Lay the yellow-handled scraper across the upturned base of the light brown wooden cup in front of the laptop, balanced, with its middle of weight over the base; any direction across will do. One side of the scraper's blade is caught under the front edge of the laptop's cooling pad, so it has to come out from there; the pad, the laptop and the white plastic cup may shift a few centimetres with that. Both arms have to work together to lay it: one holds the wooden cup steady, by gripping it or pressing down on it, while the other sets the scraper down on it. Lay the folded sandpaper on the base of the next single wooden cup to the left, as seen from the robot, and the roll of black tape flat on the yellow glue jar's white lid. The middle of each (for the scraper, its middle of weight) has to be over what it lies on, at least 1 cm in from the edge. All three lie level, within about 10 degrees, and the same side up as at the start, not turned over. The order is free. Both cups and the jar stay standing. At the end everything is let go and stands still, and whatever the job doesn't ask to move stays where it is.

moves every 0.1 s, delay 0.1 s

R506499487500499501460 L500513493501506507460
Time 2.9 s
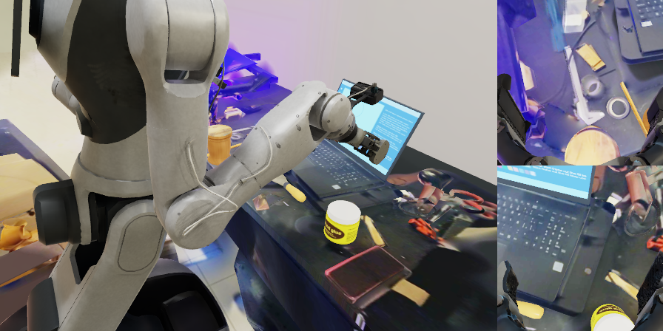C530 R572597439560562551564501423121e476587363 L480588548578559519524500403121e379575482

R511498473501499503460 L499525487502511513460
R519498457500499504460 L500534484503515517467
R521498450500498504460 L500538481503517519485
R525497446500499504471 L500538480502518520495
R525496446501499504487 L500538481502518520500e500488546
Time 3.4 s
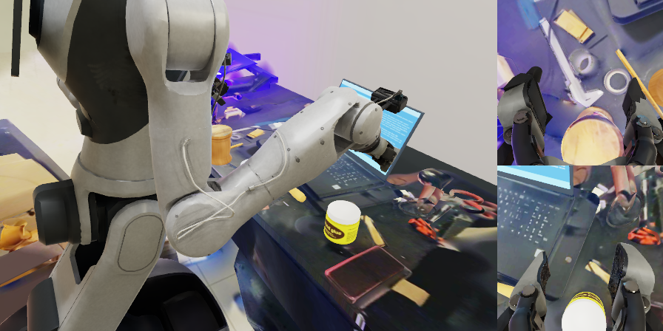C530 R579596420552565556568508427050e481584355 L479605539559581503496507400075e379573495

R525496446501499504500e521485467 L501538481503518520500e503486549
R524496446500500504500e522481462 L498540480504519521500
R523498445499499504500 L499538481503519520500
R523498446499498505500 L500537481503518520500e527493538
R524497446500499505500e522472466 L502532484503515517500e527491535
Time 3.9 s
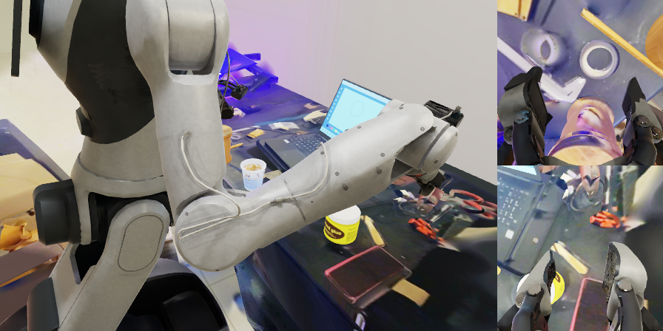C530 R590594395543568560570516431049e491576341 L479626528525597493462503407075e385569513

R524495448501499504500e522467463 L500528488503514515500
R518498454499499504500 L500515494501507508500
R515499462499499504500 L503504497e504490516
R509499481e509483486 Le499489515
R505498493e502489490 L499500503
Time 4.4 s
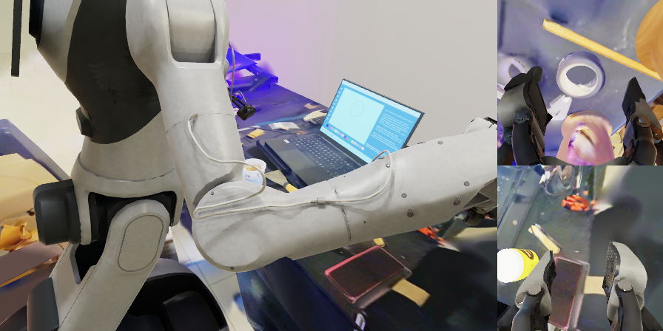C530 R598592376538569562571522433049e499566331 L479633525511599493452500412075e393567522

R499501498 L499500501
hold
hold
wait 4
L500505500
L500508501
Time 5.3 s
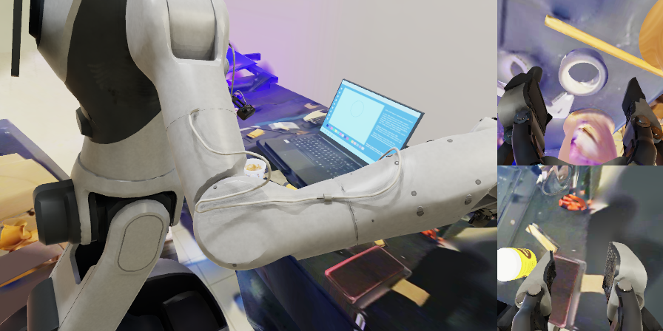C530 R598592376537569562571521433049e500564329 L478633525512599494452500412075e393565524

L499509501e500491511
L499508499e500488514
L498506503
L500505502
L500504502
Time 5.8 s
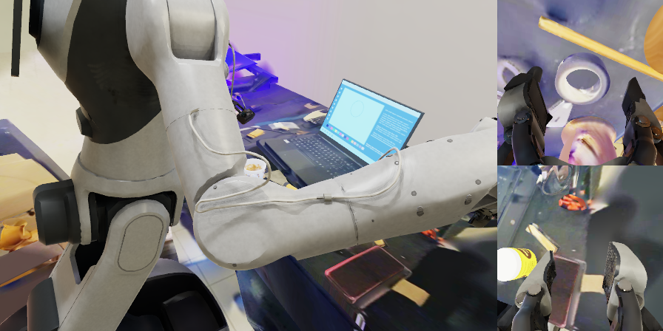C530 R598592376537569562571521433049e500564329 L478637526511599493452499412075e393563527

L501504501e501492509
L501505500e502491510
L499503502501501500460
L500500501500501500460
L500499501500500500460
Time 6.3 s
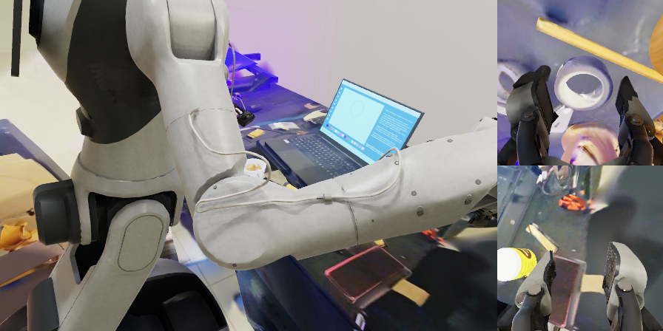C530 R598592376537569562571521433049e500564329 L478639526512599493451499413056e393561530

L501500501500500500460
L500500501501500500460
L501499500501500500460
L500500499
hold
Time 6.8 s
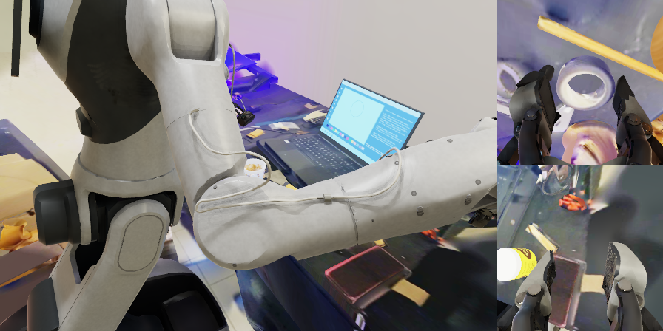C530 R598592376537569562571521433049e500564329 L478639526511599494451500413056e393560530

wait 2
L500484500
L501468500
L502453503
L502445503e498470524
L504443502e501467526
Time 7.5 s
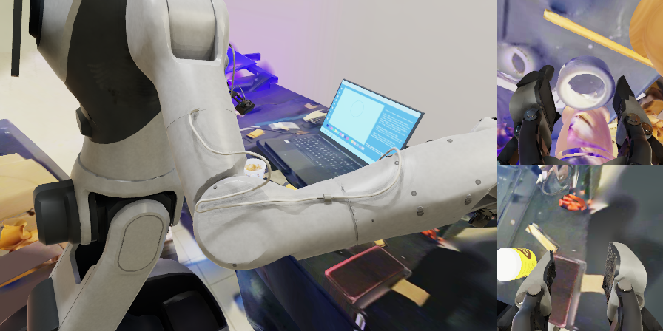C530 R598592376537569562571521433049e500564329 L478622524511599492452498412056e393555534

L503446503
L510457492500501498490
L517465485500500496490
L524479472499500496490e523492511
L529488465498501496490e530500507
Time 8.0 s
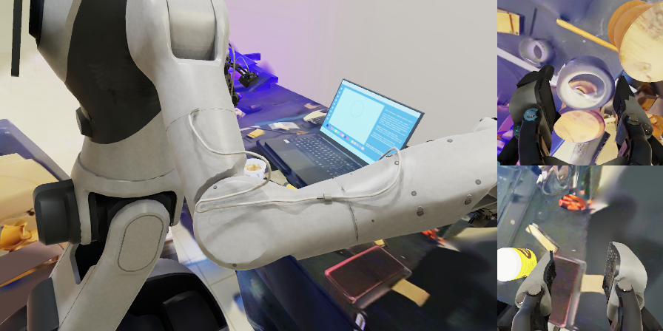C530 R598592376537569562571521433049e500564329 L482603520514599492453500412056e397548541

L533495458497502495490
L536497456498502494490
L535499454497501495490e539514493
L535499455497501495490e540511492
L536499456498501495490
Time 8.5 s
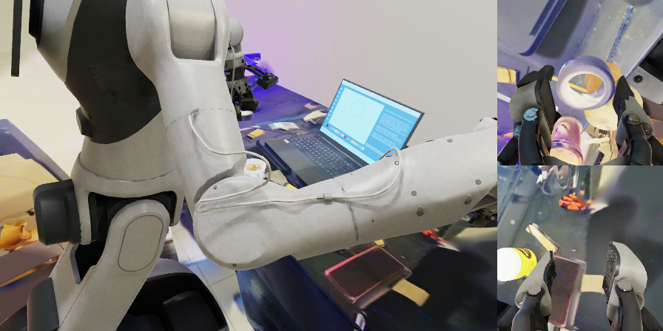C530 R598592376537569562571521433049e500564329 L501601496523596487452500412056e417553539

L535499454497501495490
L533500453497501495490
L533501454497500496490e540502486
L532502453497500496490e541497486
L531502455499501496490
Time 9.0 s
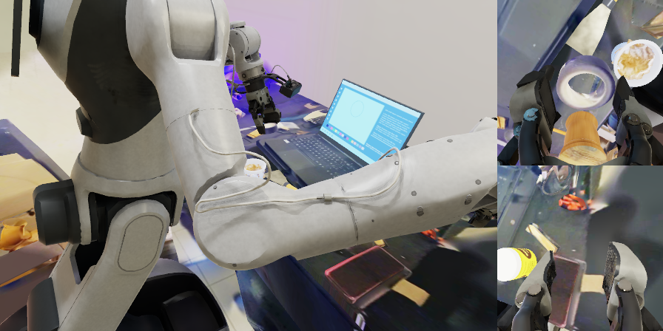C530 R598592376537569562571521433049e500564329 L519602473531593482452499412056e436559530

L529504452499501496490
L530504451498501496490
L528505451497501496490e534496475
L527505452498500496490e533494474
L526507453499501497490
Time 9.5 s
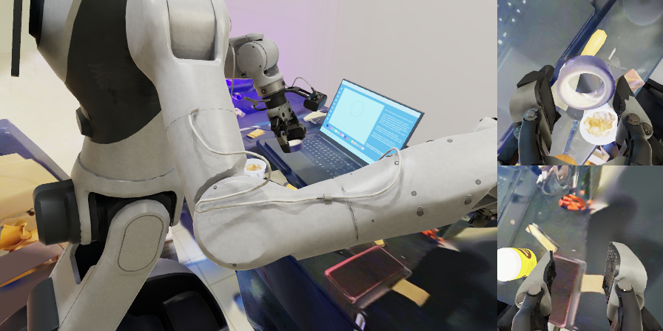C530 R598592376537569562571521433049e500564329 L533604450538590479452499412056e452560518

L526507450498501497490
L526507451499500497490
L526507451499500497490
L526507450498500497490
L526507451498500497490
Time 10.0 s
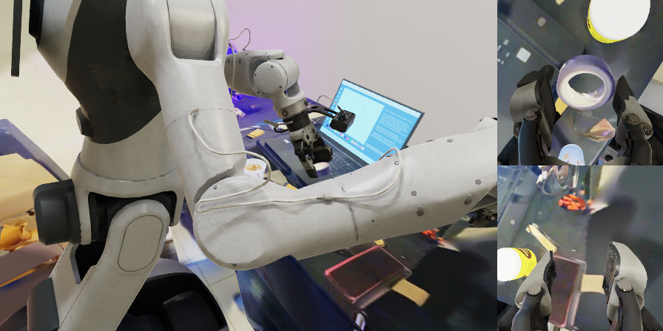C530 R598592376537569562571521433049e500564329 L547607425543587476451500413056e465559498

L523512456
L520517462499500499490
L513520476
L507521485
L503514494
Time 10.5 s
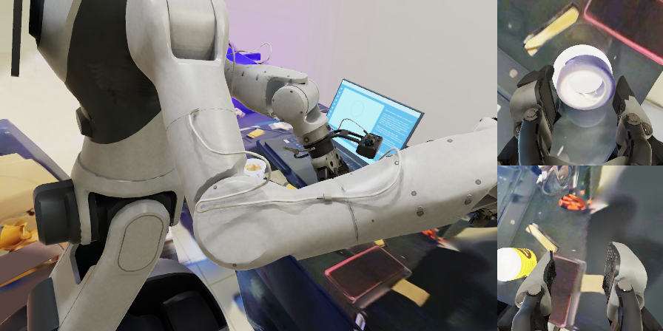C530 R598592376537569562571521433049e500564329 L558615406546585474451500413055e470556478

L500505498
hold
hold
hold
L499500499500500500518
L499500500500500500518
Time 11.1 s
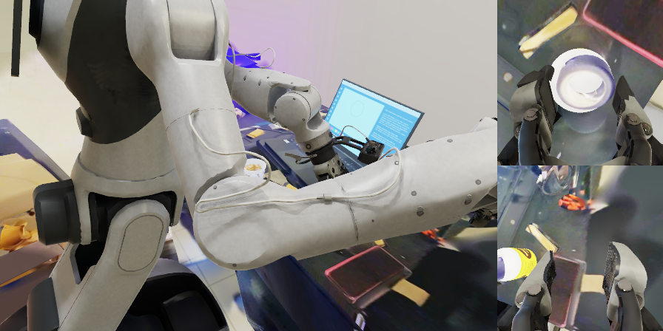C530 R598592376537569562571521433049e500564329 L558616406546585474451500413056e470555476

L500500500500500500515
hold
hold
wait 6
L499483500
L499467501
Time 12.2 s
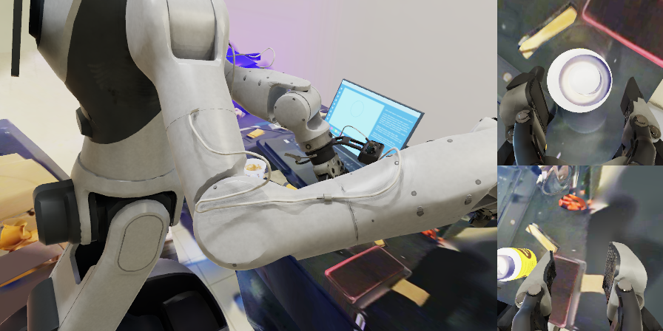C530 R598592376537569562571521433049e499563328 L557615406545586475452500413072e469556479

L489467515498500496540
Re498489489 L476478531498499494540
Re498487487 L464492542498499495535
R499503499 L459494541497500494517
R487504510500498500500 L458496543496500494507
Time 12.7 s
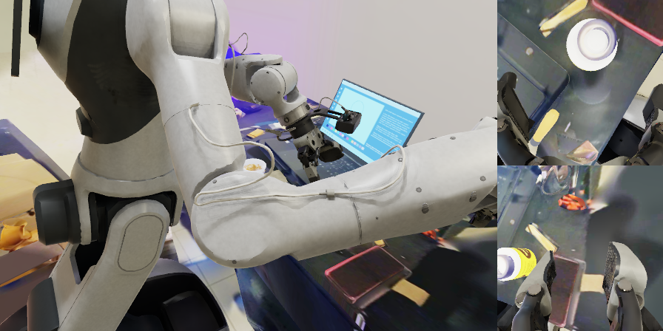C530 R598592375537570561571521433049e497562326 L545603420553580472453501412119e460561499

R475506520500496499500 L458496542496500494500
R462511528500494500500 L459496543497499494500
R455513532500494500500e470503493 L459495543497499494500e440508541
R452513534500493500500e468501493 L458496543497499494500e434504537
R450514534499492500500 L457497543496498494500
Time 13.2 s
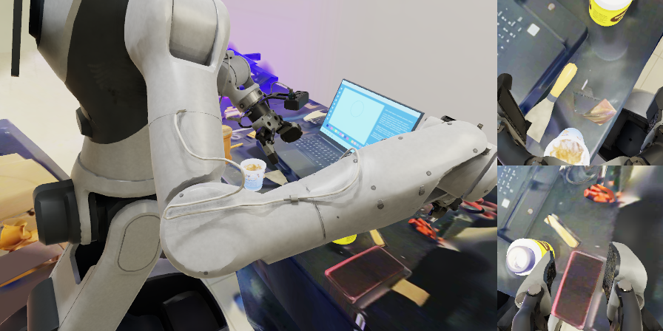C530 R580597388532570564577519440049e487565326 L524600442563571468453501411120e433564523

R451514535499492500500 L456498542496497493500
R450514536500492501500 L455499542497496493500
R451513536501492501500 L453500541497496493500
R450513536501493501500 L453501540497496493500e426459519
R449513536500493501500 L452503540497495493500e432451513
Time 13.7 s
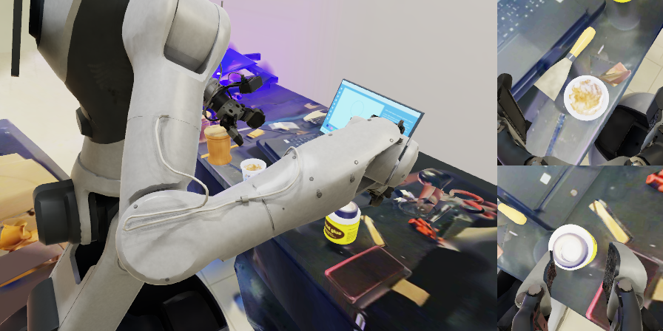C530 R559603403525572565584517448049e475568327 L505598460574559467458502409120e402554537

R448513536501492501500 L451504539497494492500
R449512536501492501500 L450506538498493492500
R448512536501492501500 L449507537498493493500
R447511537501492501500 L447508535497494493500
R447512536501492502500 L448509537497493493500
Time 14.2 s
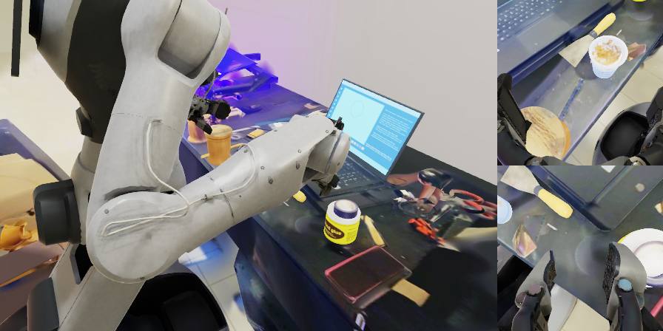C530 R536609419518573566590515459049e464569330 L481597479587541473470503405120e379528542

R447513536501492502500 L448509537497493493500
R448514534501492502500 L449509536497493492500
R452522530502492502500 L455516532498493493500
R457530524502493502500e485500507 L460522527498492493500
R464534515501495503500e487500505 L474534517498491493500
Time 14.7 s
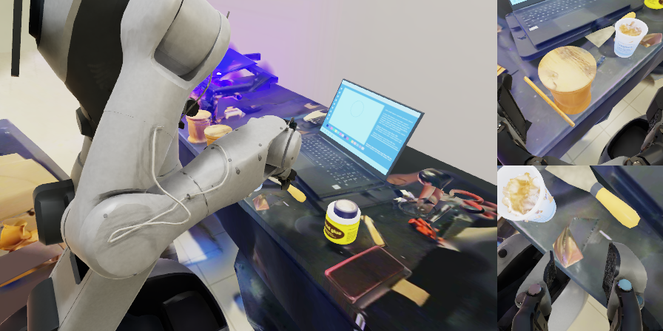C530 R513620435510574567595513472049e457570334 L456602499597521485484501401120e375522540

R472532510501497503500 L485547509499491494500
R483520504500498503500 L494545503499493495500
R489507501 L498541501499494496500e491544474
R495499501 L500522501500496498500e492524482
R494500500 L499507501
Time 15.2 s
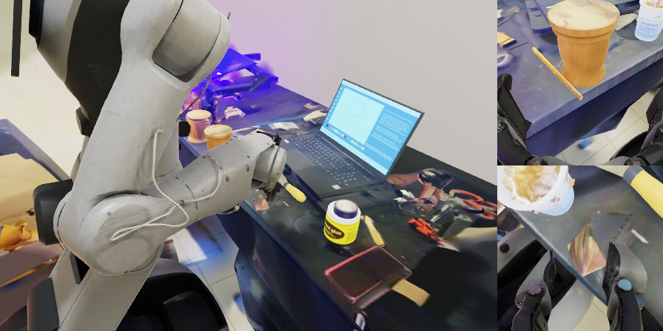C530 R507628437506575566595515474049e454571336 L453620501599513495495500400120e373540533

R494500500
R494500500
R495500500
R497500500
hold
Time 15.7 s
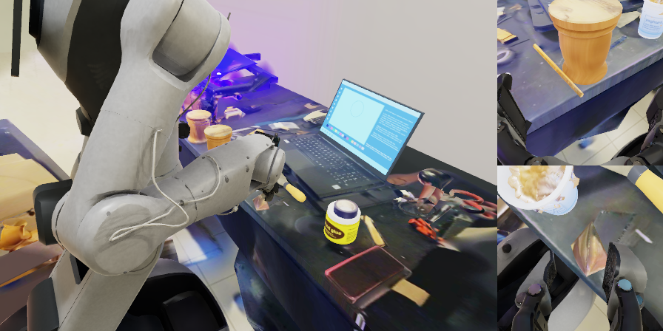C530 R506628437505574567595516475049e454570335 L452621501599513497497500400120e372541532

hold
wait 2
R499506500
R499511500
R499512499
R499509499
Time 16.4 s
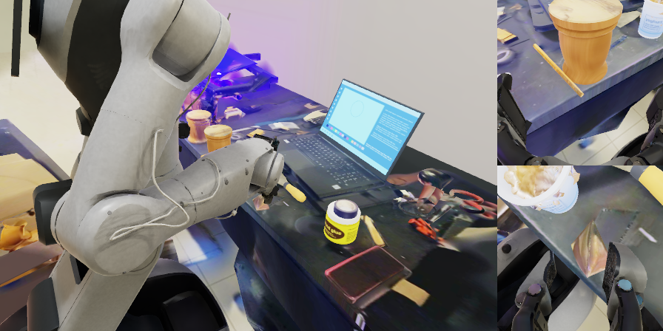C530 R506631437505574567595516475049e454570335 L452621501599513497497500400120e372541532

R500508500
R500508500501500499500
R500507500
R499506500
R499505500
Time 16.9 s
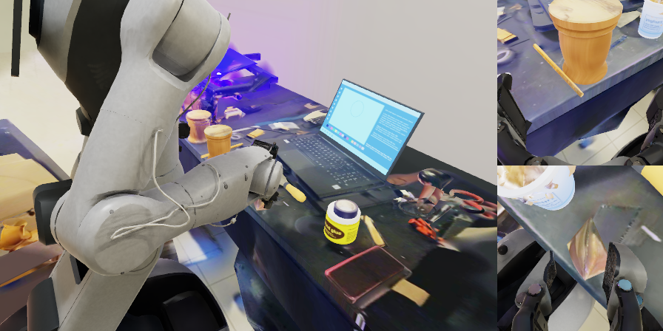C530 R506634437506573568595515475049e454570335 L452621501599513497497500400120e372541532

R500505500
R500503501500500500460
R500501501500500500460
R501500501500500500465
R501500500500500500485
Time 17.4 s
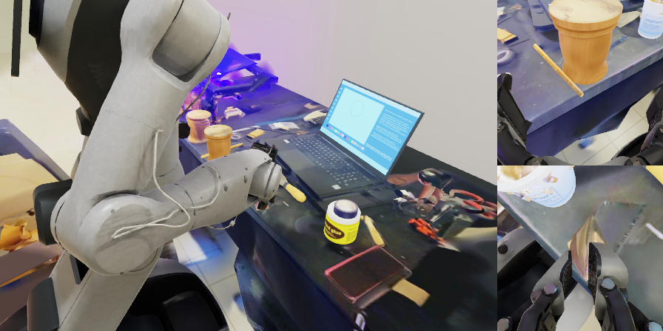C530 R505636437506573568595516475014e454570335 L452621501599513497497500400120e372541532

R501500500500500500488
R500500500500500500488
R501500500500500500488
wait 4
R503485501500497500490
R506469503500495500490
R513453505500493498490
R514446505500491498490
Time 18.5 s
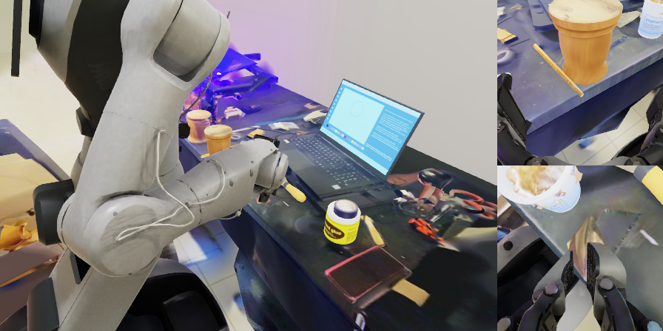C530 R506628438501574567596517479012e458571335 L452621501599513497497500400120e372541532

R515444508501491498490
R514446509501491498490
R509454518501493497490
R505461526501494497490
R493470539501494499490e551511520
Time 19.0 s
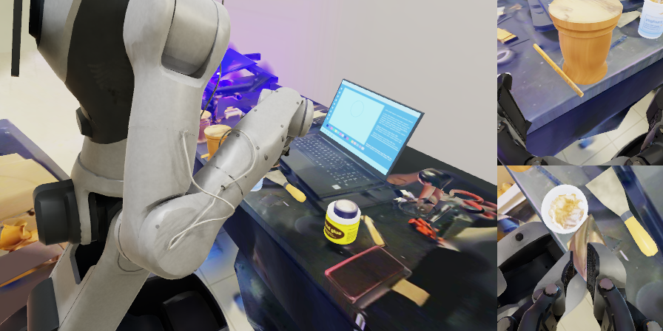C530 R510602444491574567598517494012e476577341 L452621501599513497497500400120e372541532

R489476547501496498490e551510527
R484483549500495498490
R482484552501496499490
R480484555502497499490e531508549
R478485555502496500490e533502548
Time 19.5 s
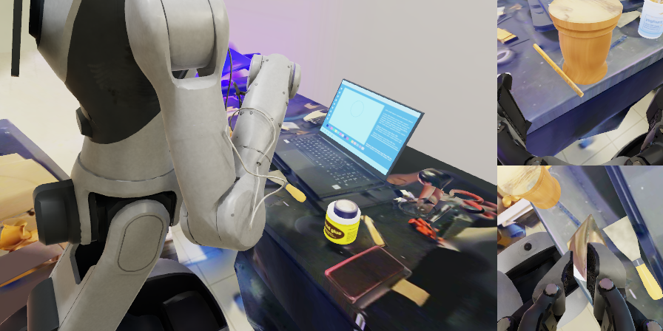C530 R503594466489574566599517499012e492583358 L452621501599513497497500400120e372541532

R478490551501496499490
R476492550501497499490
R470495549501497500490e515496546
R469497549501497500490e516492543
R469502546500496499490
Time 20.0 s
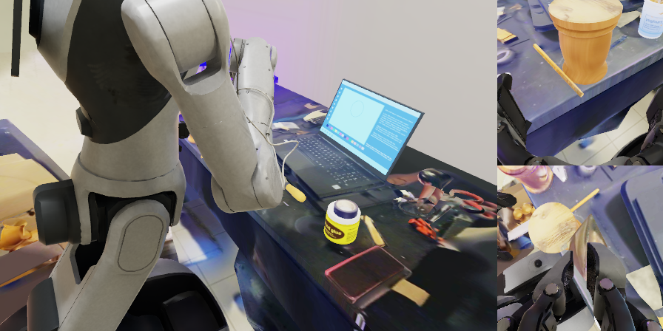C530 R489591494485573566599516504012e500583384 L452621501599513497497500400120e372541532

R467504545500497500490
R464507544
R462509544500498500490e493491538
R461510543500497500490e493489538
R463510543500497499490
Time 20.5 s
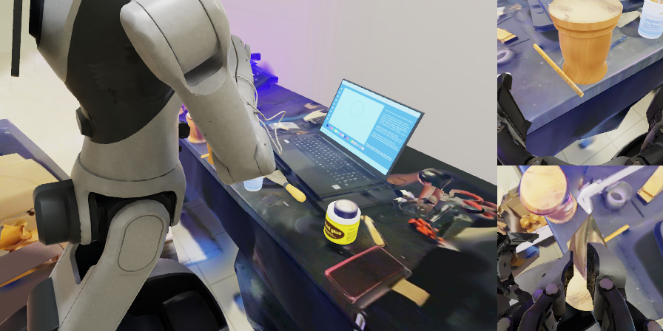C530 R474594514483573566598517507012e498580402 L452621501599513497497500400120e372541532

R463511542
R462511540500498500490
R464514532
R467517525e486489521
R475518515e492493513
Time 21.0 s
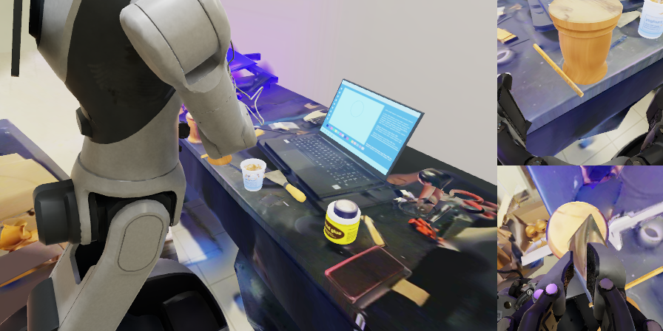C530 R454602534481573566598517509012e489574418 L452621501599513497497500400120e372541532

R483518508
R492511504
R496504500
hold
hold
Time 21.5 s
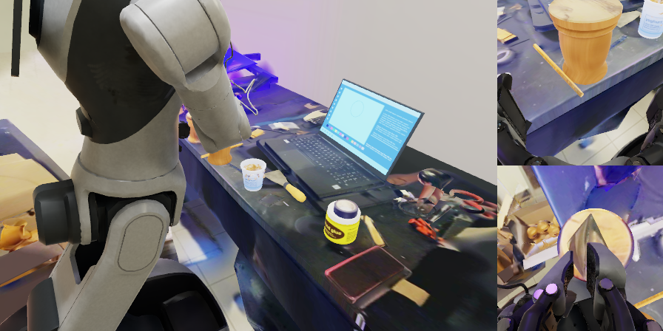C530 R450607536481574565598516510012e486573421 L452621501599513497497500400120e372541532

hold
R500500500501500500522
R500500500501500500522
R500501500500500500517
hold
hold
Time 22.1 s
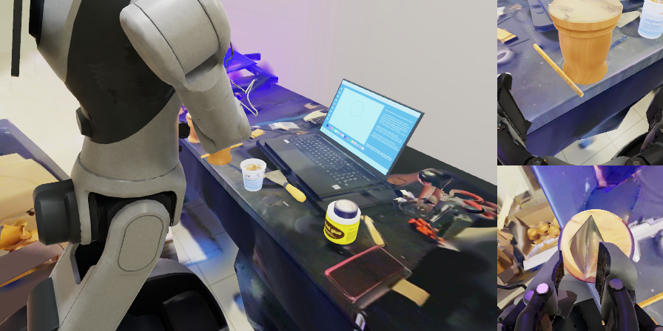C530 R450606536481573566598516510032e487573420 L452621501599513497497500400120e372541532

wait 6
R502485494
R504470488
R519474477498498498500
R534488467496496495500
R544500461495496494500e542502476
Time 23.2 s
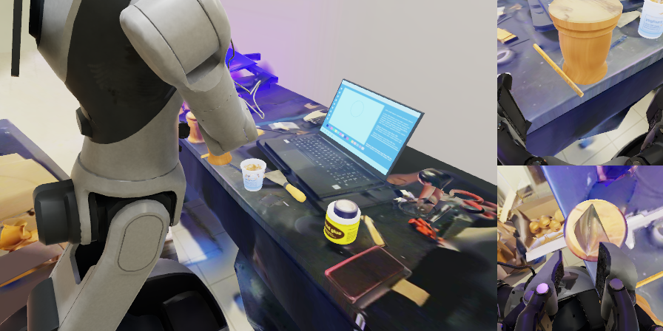C530 R456598527481576562598514513032e493573416 L452621501599513497497500400120e372541532

R545502458495495494500e544500473
R548504457494495493500
R547504458494496494500
R546504458494496494500
R545505457494495494500e541487467
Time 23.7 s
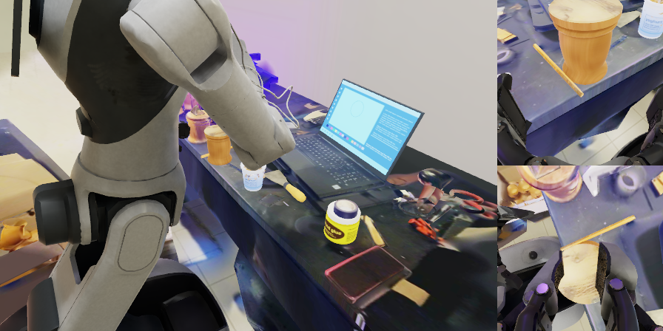C530 R475600507482583552597507521032e510573404 L452621501599513497497500400120e372541532

R545506457494495493500e543482466
R548508456494495491500
R545510456493495493500
R544511456493495494500e529479463
R544513456493495493500e529474463
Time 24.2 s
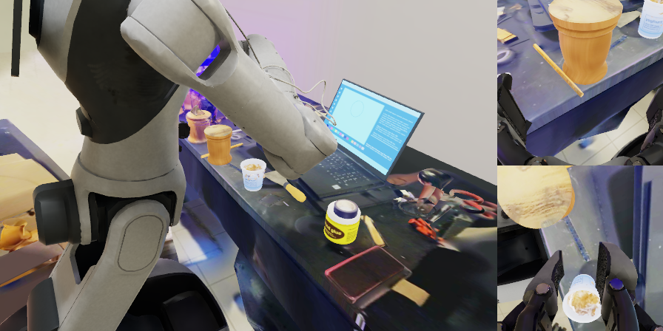C530 R495604485486590541595500532032e526567387 L452621501599513497497500400120e372541532

R546515456493495491500
R544515456492495492500
R542515455492495493500
R540518457493495494500e514474467
R538520458493495494500e513473469
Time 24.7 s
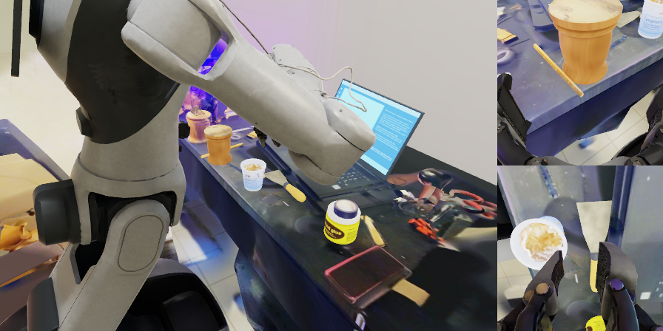C530 R517612461493596528589494545032e534557369 L452621501599513497497500400120e372541532

R535529465493496493500
R527538473495498495500
R513541481496498498500
R508539487497499499500
R503522494
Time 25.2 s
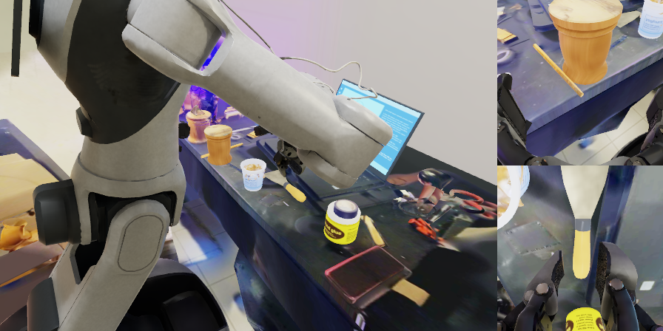C530 R529630450500598520586490551032e536553361 L452621501599513497497500400120e372541531

R500507497
hold
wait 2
R500507502500501500500 L512503500500500498500
R501514504500502500500 L525506499500500495500
R500516503 L534507500500500493500
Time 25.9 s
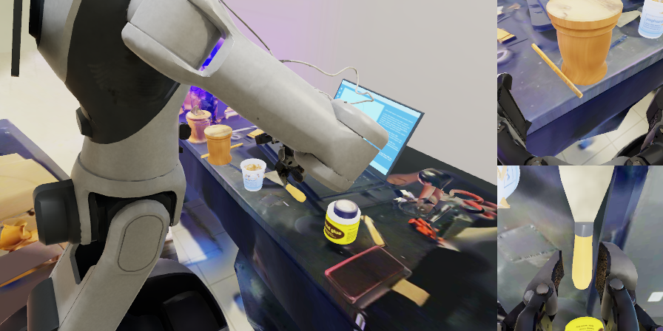C530 R529634450500598520586490549032e535555362 L457622500599510496496500400120e373545530

R499514502 L536508500500500493500
R499509501 L527506501500500495500
R500506500 L524504501500500496500
R500504500 L522504501
R500504499 L522503500500500497500
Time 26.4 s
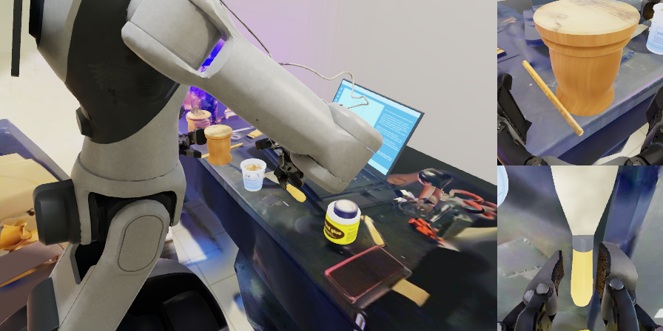C530 R529638451500598520587490549032e534557364 L470626500600503496496500400120e378554526

R501504499 L516502500
R502503498 L513501500
R501503498 L512500501
L511499501
L509499501
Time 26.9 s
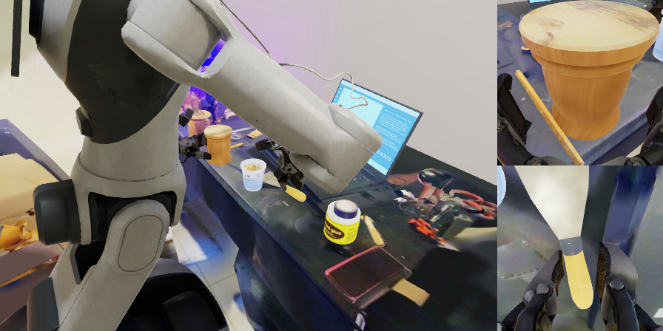C530 R529639451500598520587490549032e534557364 L476627500600501496496500400120e380558525

L508500500
L507500500
L505499500
L505499501
L507499500
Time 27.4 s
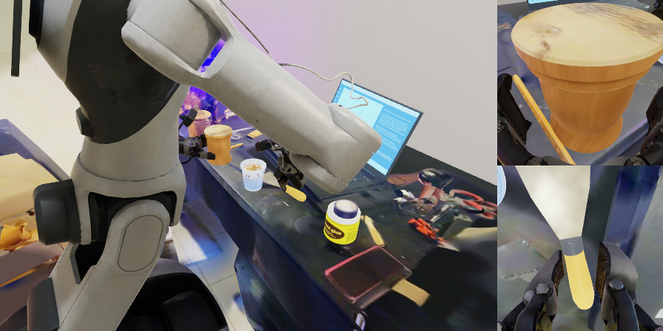C530 R529639451500598519587490549032e534557364 L479627500600501496496500400120e382559525

Re503496501 L506499500
R500500500500500500474e503496501 L503499501500500499460
R502498500500500500474 L501499501500500499460
R501499500500500500485 L501499501500500500467
R501499500500500500487 L502499501500500500486
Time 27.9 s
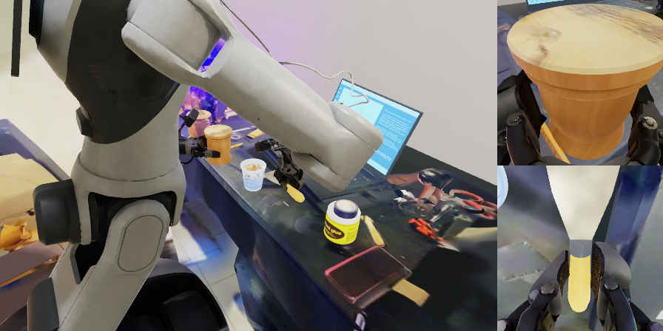C530 R528639451500598519587491549021e534556364 L480627500600501496496500400085e382559524

R501500499500500500487 L501499501500500500490
R501500499500500500487 L501499501500500500490
L501499501500500500490
Le497501497
Le497501497
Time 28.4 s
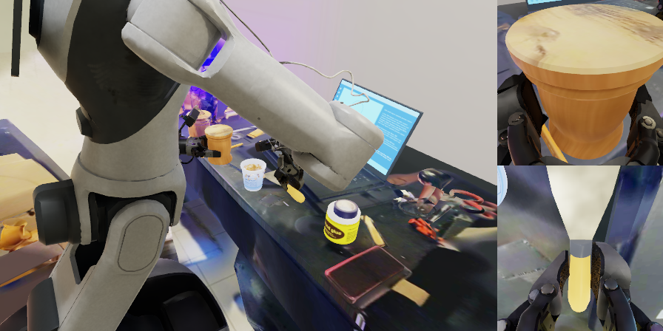C530 R529639451499598519586491549021e535556364 L481627501600501496496500400085e382559525

hold
L499500498
hold
hold
hold
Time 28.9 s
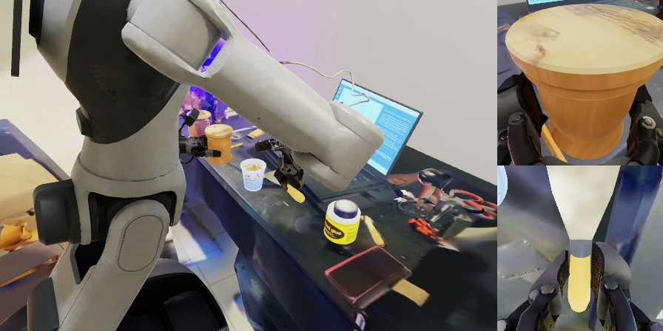C530 R529639451499598519586491549021e535556364 L480627500600501496496500400085e381559524

hold
hold
R496499497
R493499494
R491498492
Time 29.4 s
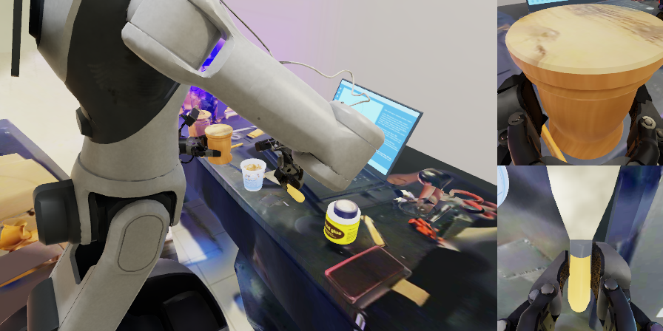C530 R528638450500598520587490549021e535556363 L480627500600501496496500400085e381559524

R490497492
R493489495
R496482497
R505468502500501500490
R510457505500502499490
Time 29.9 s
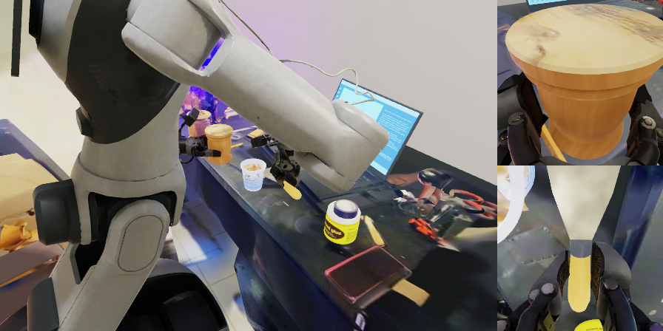C530 R526632448499598519587491549021e535554361 L480627500600501496496500400085e381559524

R509453511501504499490
R504454514501504500490
R489465523501505499490e512487524
R476474531501506499490e511490535
R461484535500505500490
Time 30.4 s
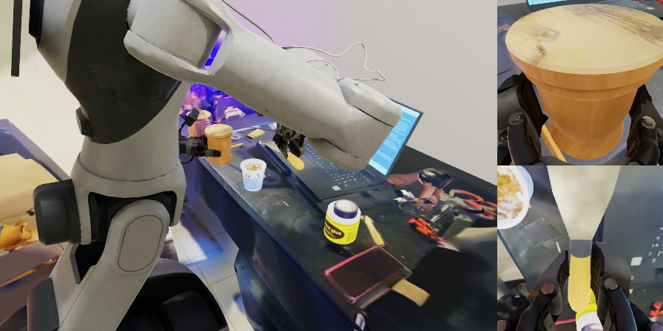C530 R525611456502598519592491538021e539548370 L480627500600501496496500400085e381559524

R456489539501507500490
R451492541500507501490
R450492541500506501490e494496560
R450492541501506500490e493487561
R454491540500506499490
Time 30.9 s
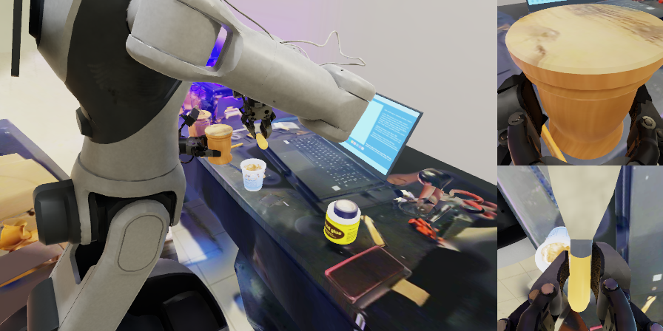C530 R503606476505598519597491522021e537547396 L480627500600501496496500400085e381559524

R453492540500507500490
R451492540500507500490
R455496536500505500490e473484552
R459501533500504500490
R471510525
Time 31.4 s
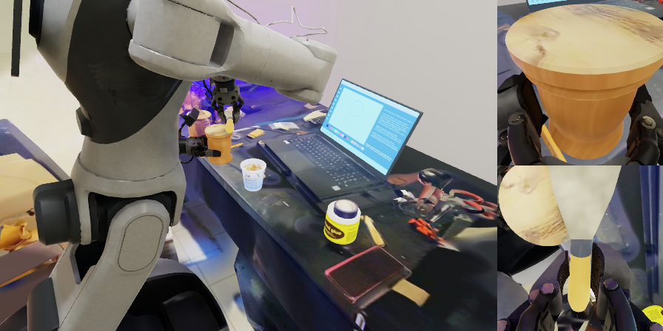C530 R482604495508598518599491508021e528542420 L480627500600501496496500400085e381559524

R477517519
R487514508e489496512
R493505502e497493507
hold
hold
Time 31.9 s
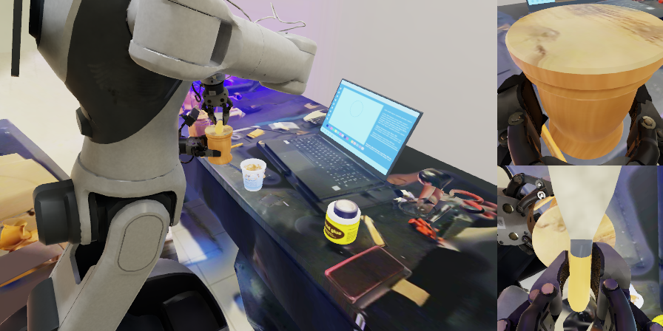C530 R476608499508598517599491508021e521541427 L480627500600501496496500400085e381559524

R498501500
R498501500
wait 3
R499503498
R498505497
R498506497
R499506497e503488503
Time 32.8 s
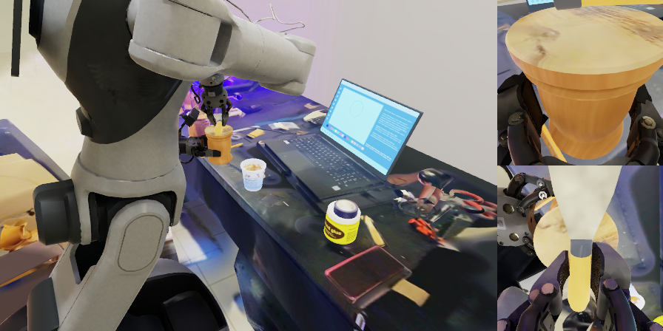C530 R475610499508598517599491509021e521541427 L480627500600501496496500400085e381559524

R500506497e504485504
R504504498
R501502499
hold
hold
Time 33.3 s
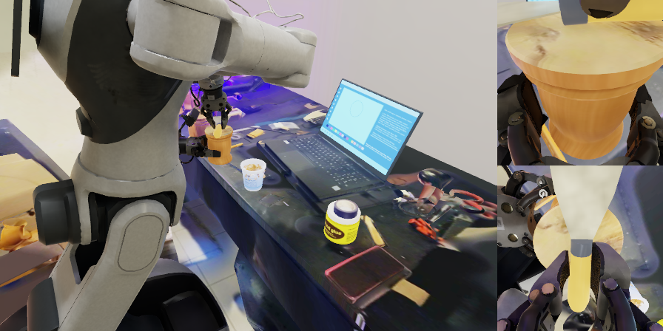C530 R475612498508598518599491508021e522538428 L480627500600501496496500400085e381559524

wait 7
R501501499500500500516
R500501499500500500516
R501501499500501500512
hold
hold
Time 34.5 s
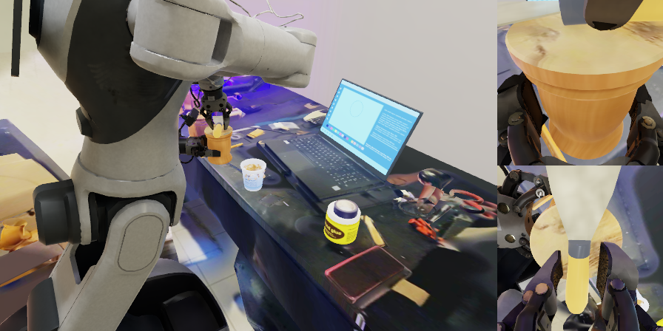C530 R475612498508598518599490508035e522538428 L480627500600501496496500400085e381559524

hold
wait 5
R500486501 L501500500500500500536
R500473501 L501500500500500500536
R505464494 L500501500500500500526
R509463485e518466493 L499502500500500500507
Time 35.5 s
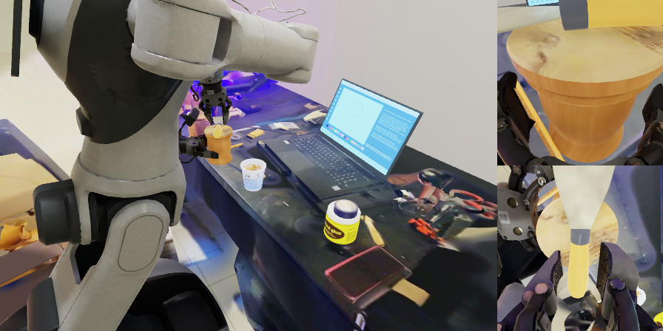C530 R475604496507598517599491508035e525534427 L481626500600500496496500400119e381559524

R513468481e520464489 L485500501
R517472482 L471498501
R511484490 L458497501501500505500
R504494498 L453494501501500508500
Re499483503 L456492501500500509500
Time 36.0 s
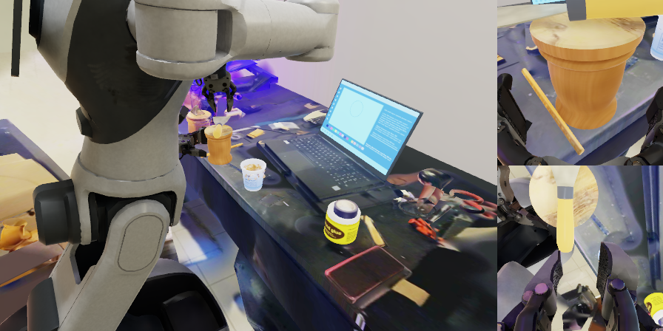C530 R479593490508598518599491508035e531523423 L467624501600504497497501400120e376553526

Re499479504 L462491500500500510500
R504498501 L479495499500500506500
R502499500 L492499499
L498501500
L498501500
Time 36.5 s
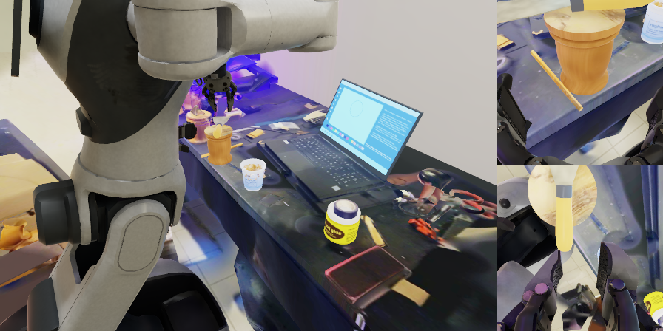C530 R479593489508598518599491508035e531519424 L458621501599512497496501400120e372543530

L498501500
L498501500
L498501500
hold
hold
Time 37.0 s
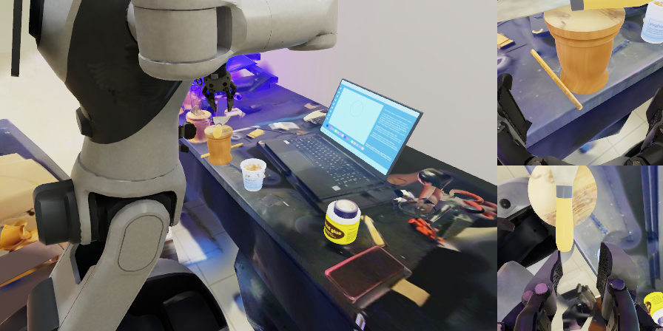C530 R479593490508598518599491508035e531519424 L458621501599512497497501400120e372543530

hold
hold
hold
hold
hold
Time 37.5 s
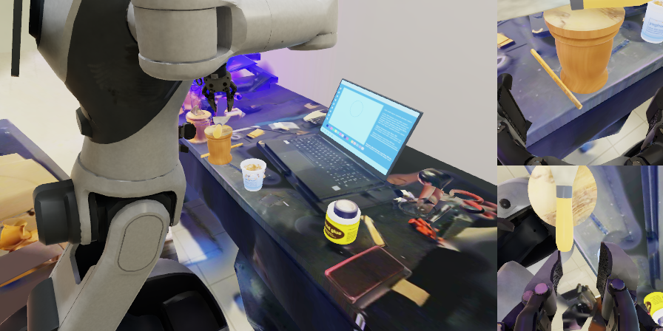C530 R479593490508598518599491508035e531518424 L458621501599512497497501400120e372543530

hold
hold
hold
hold
hold
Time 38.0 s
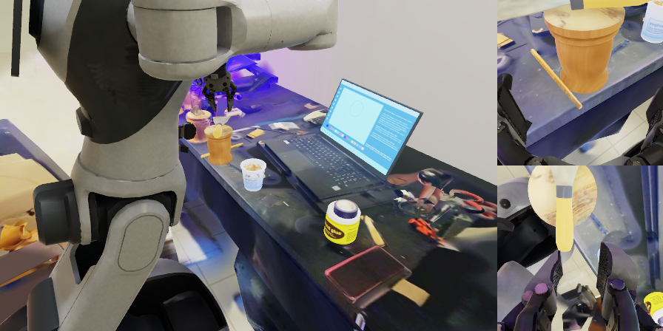C530 R479593490508598518599491508035e531518424 L458622501599512497497501400120e372543530

done
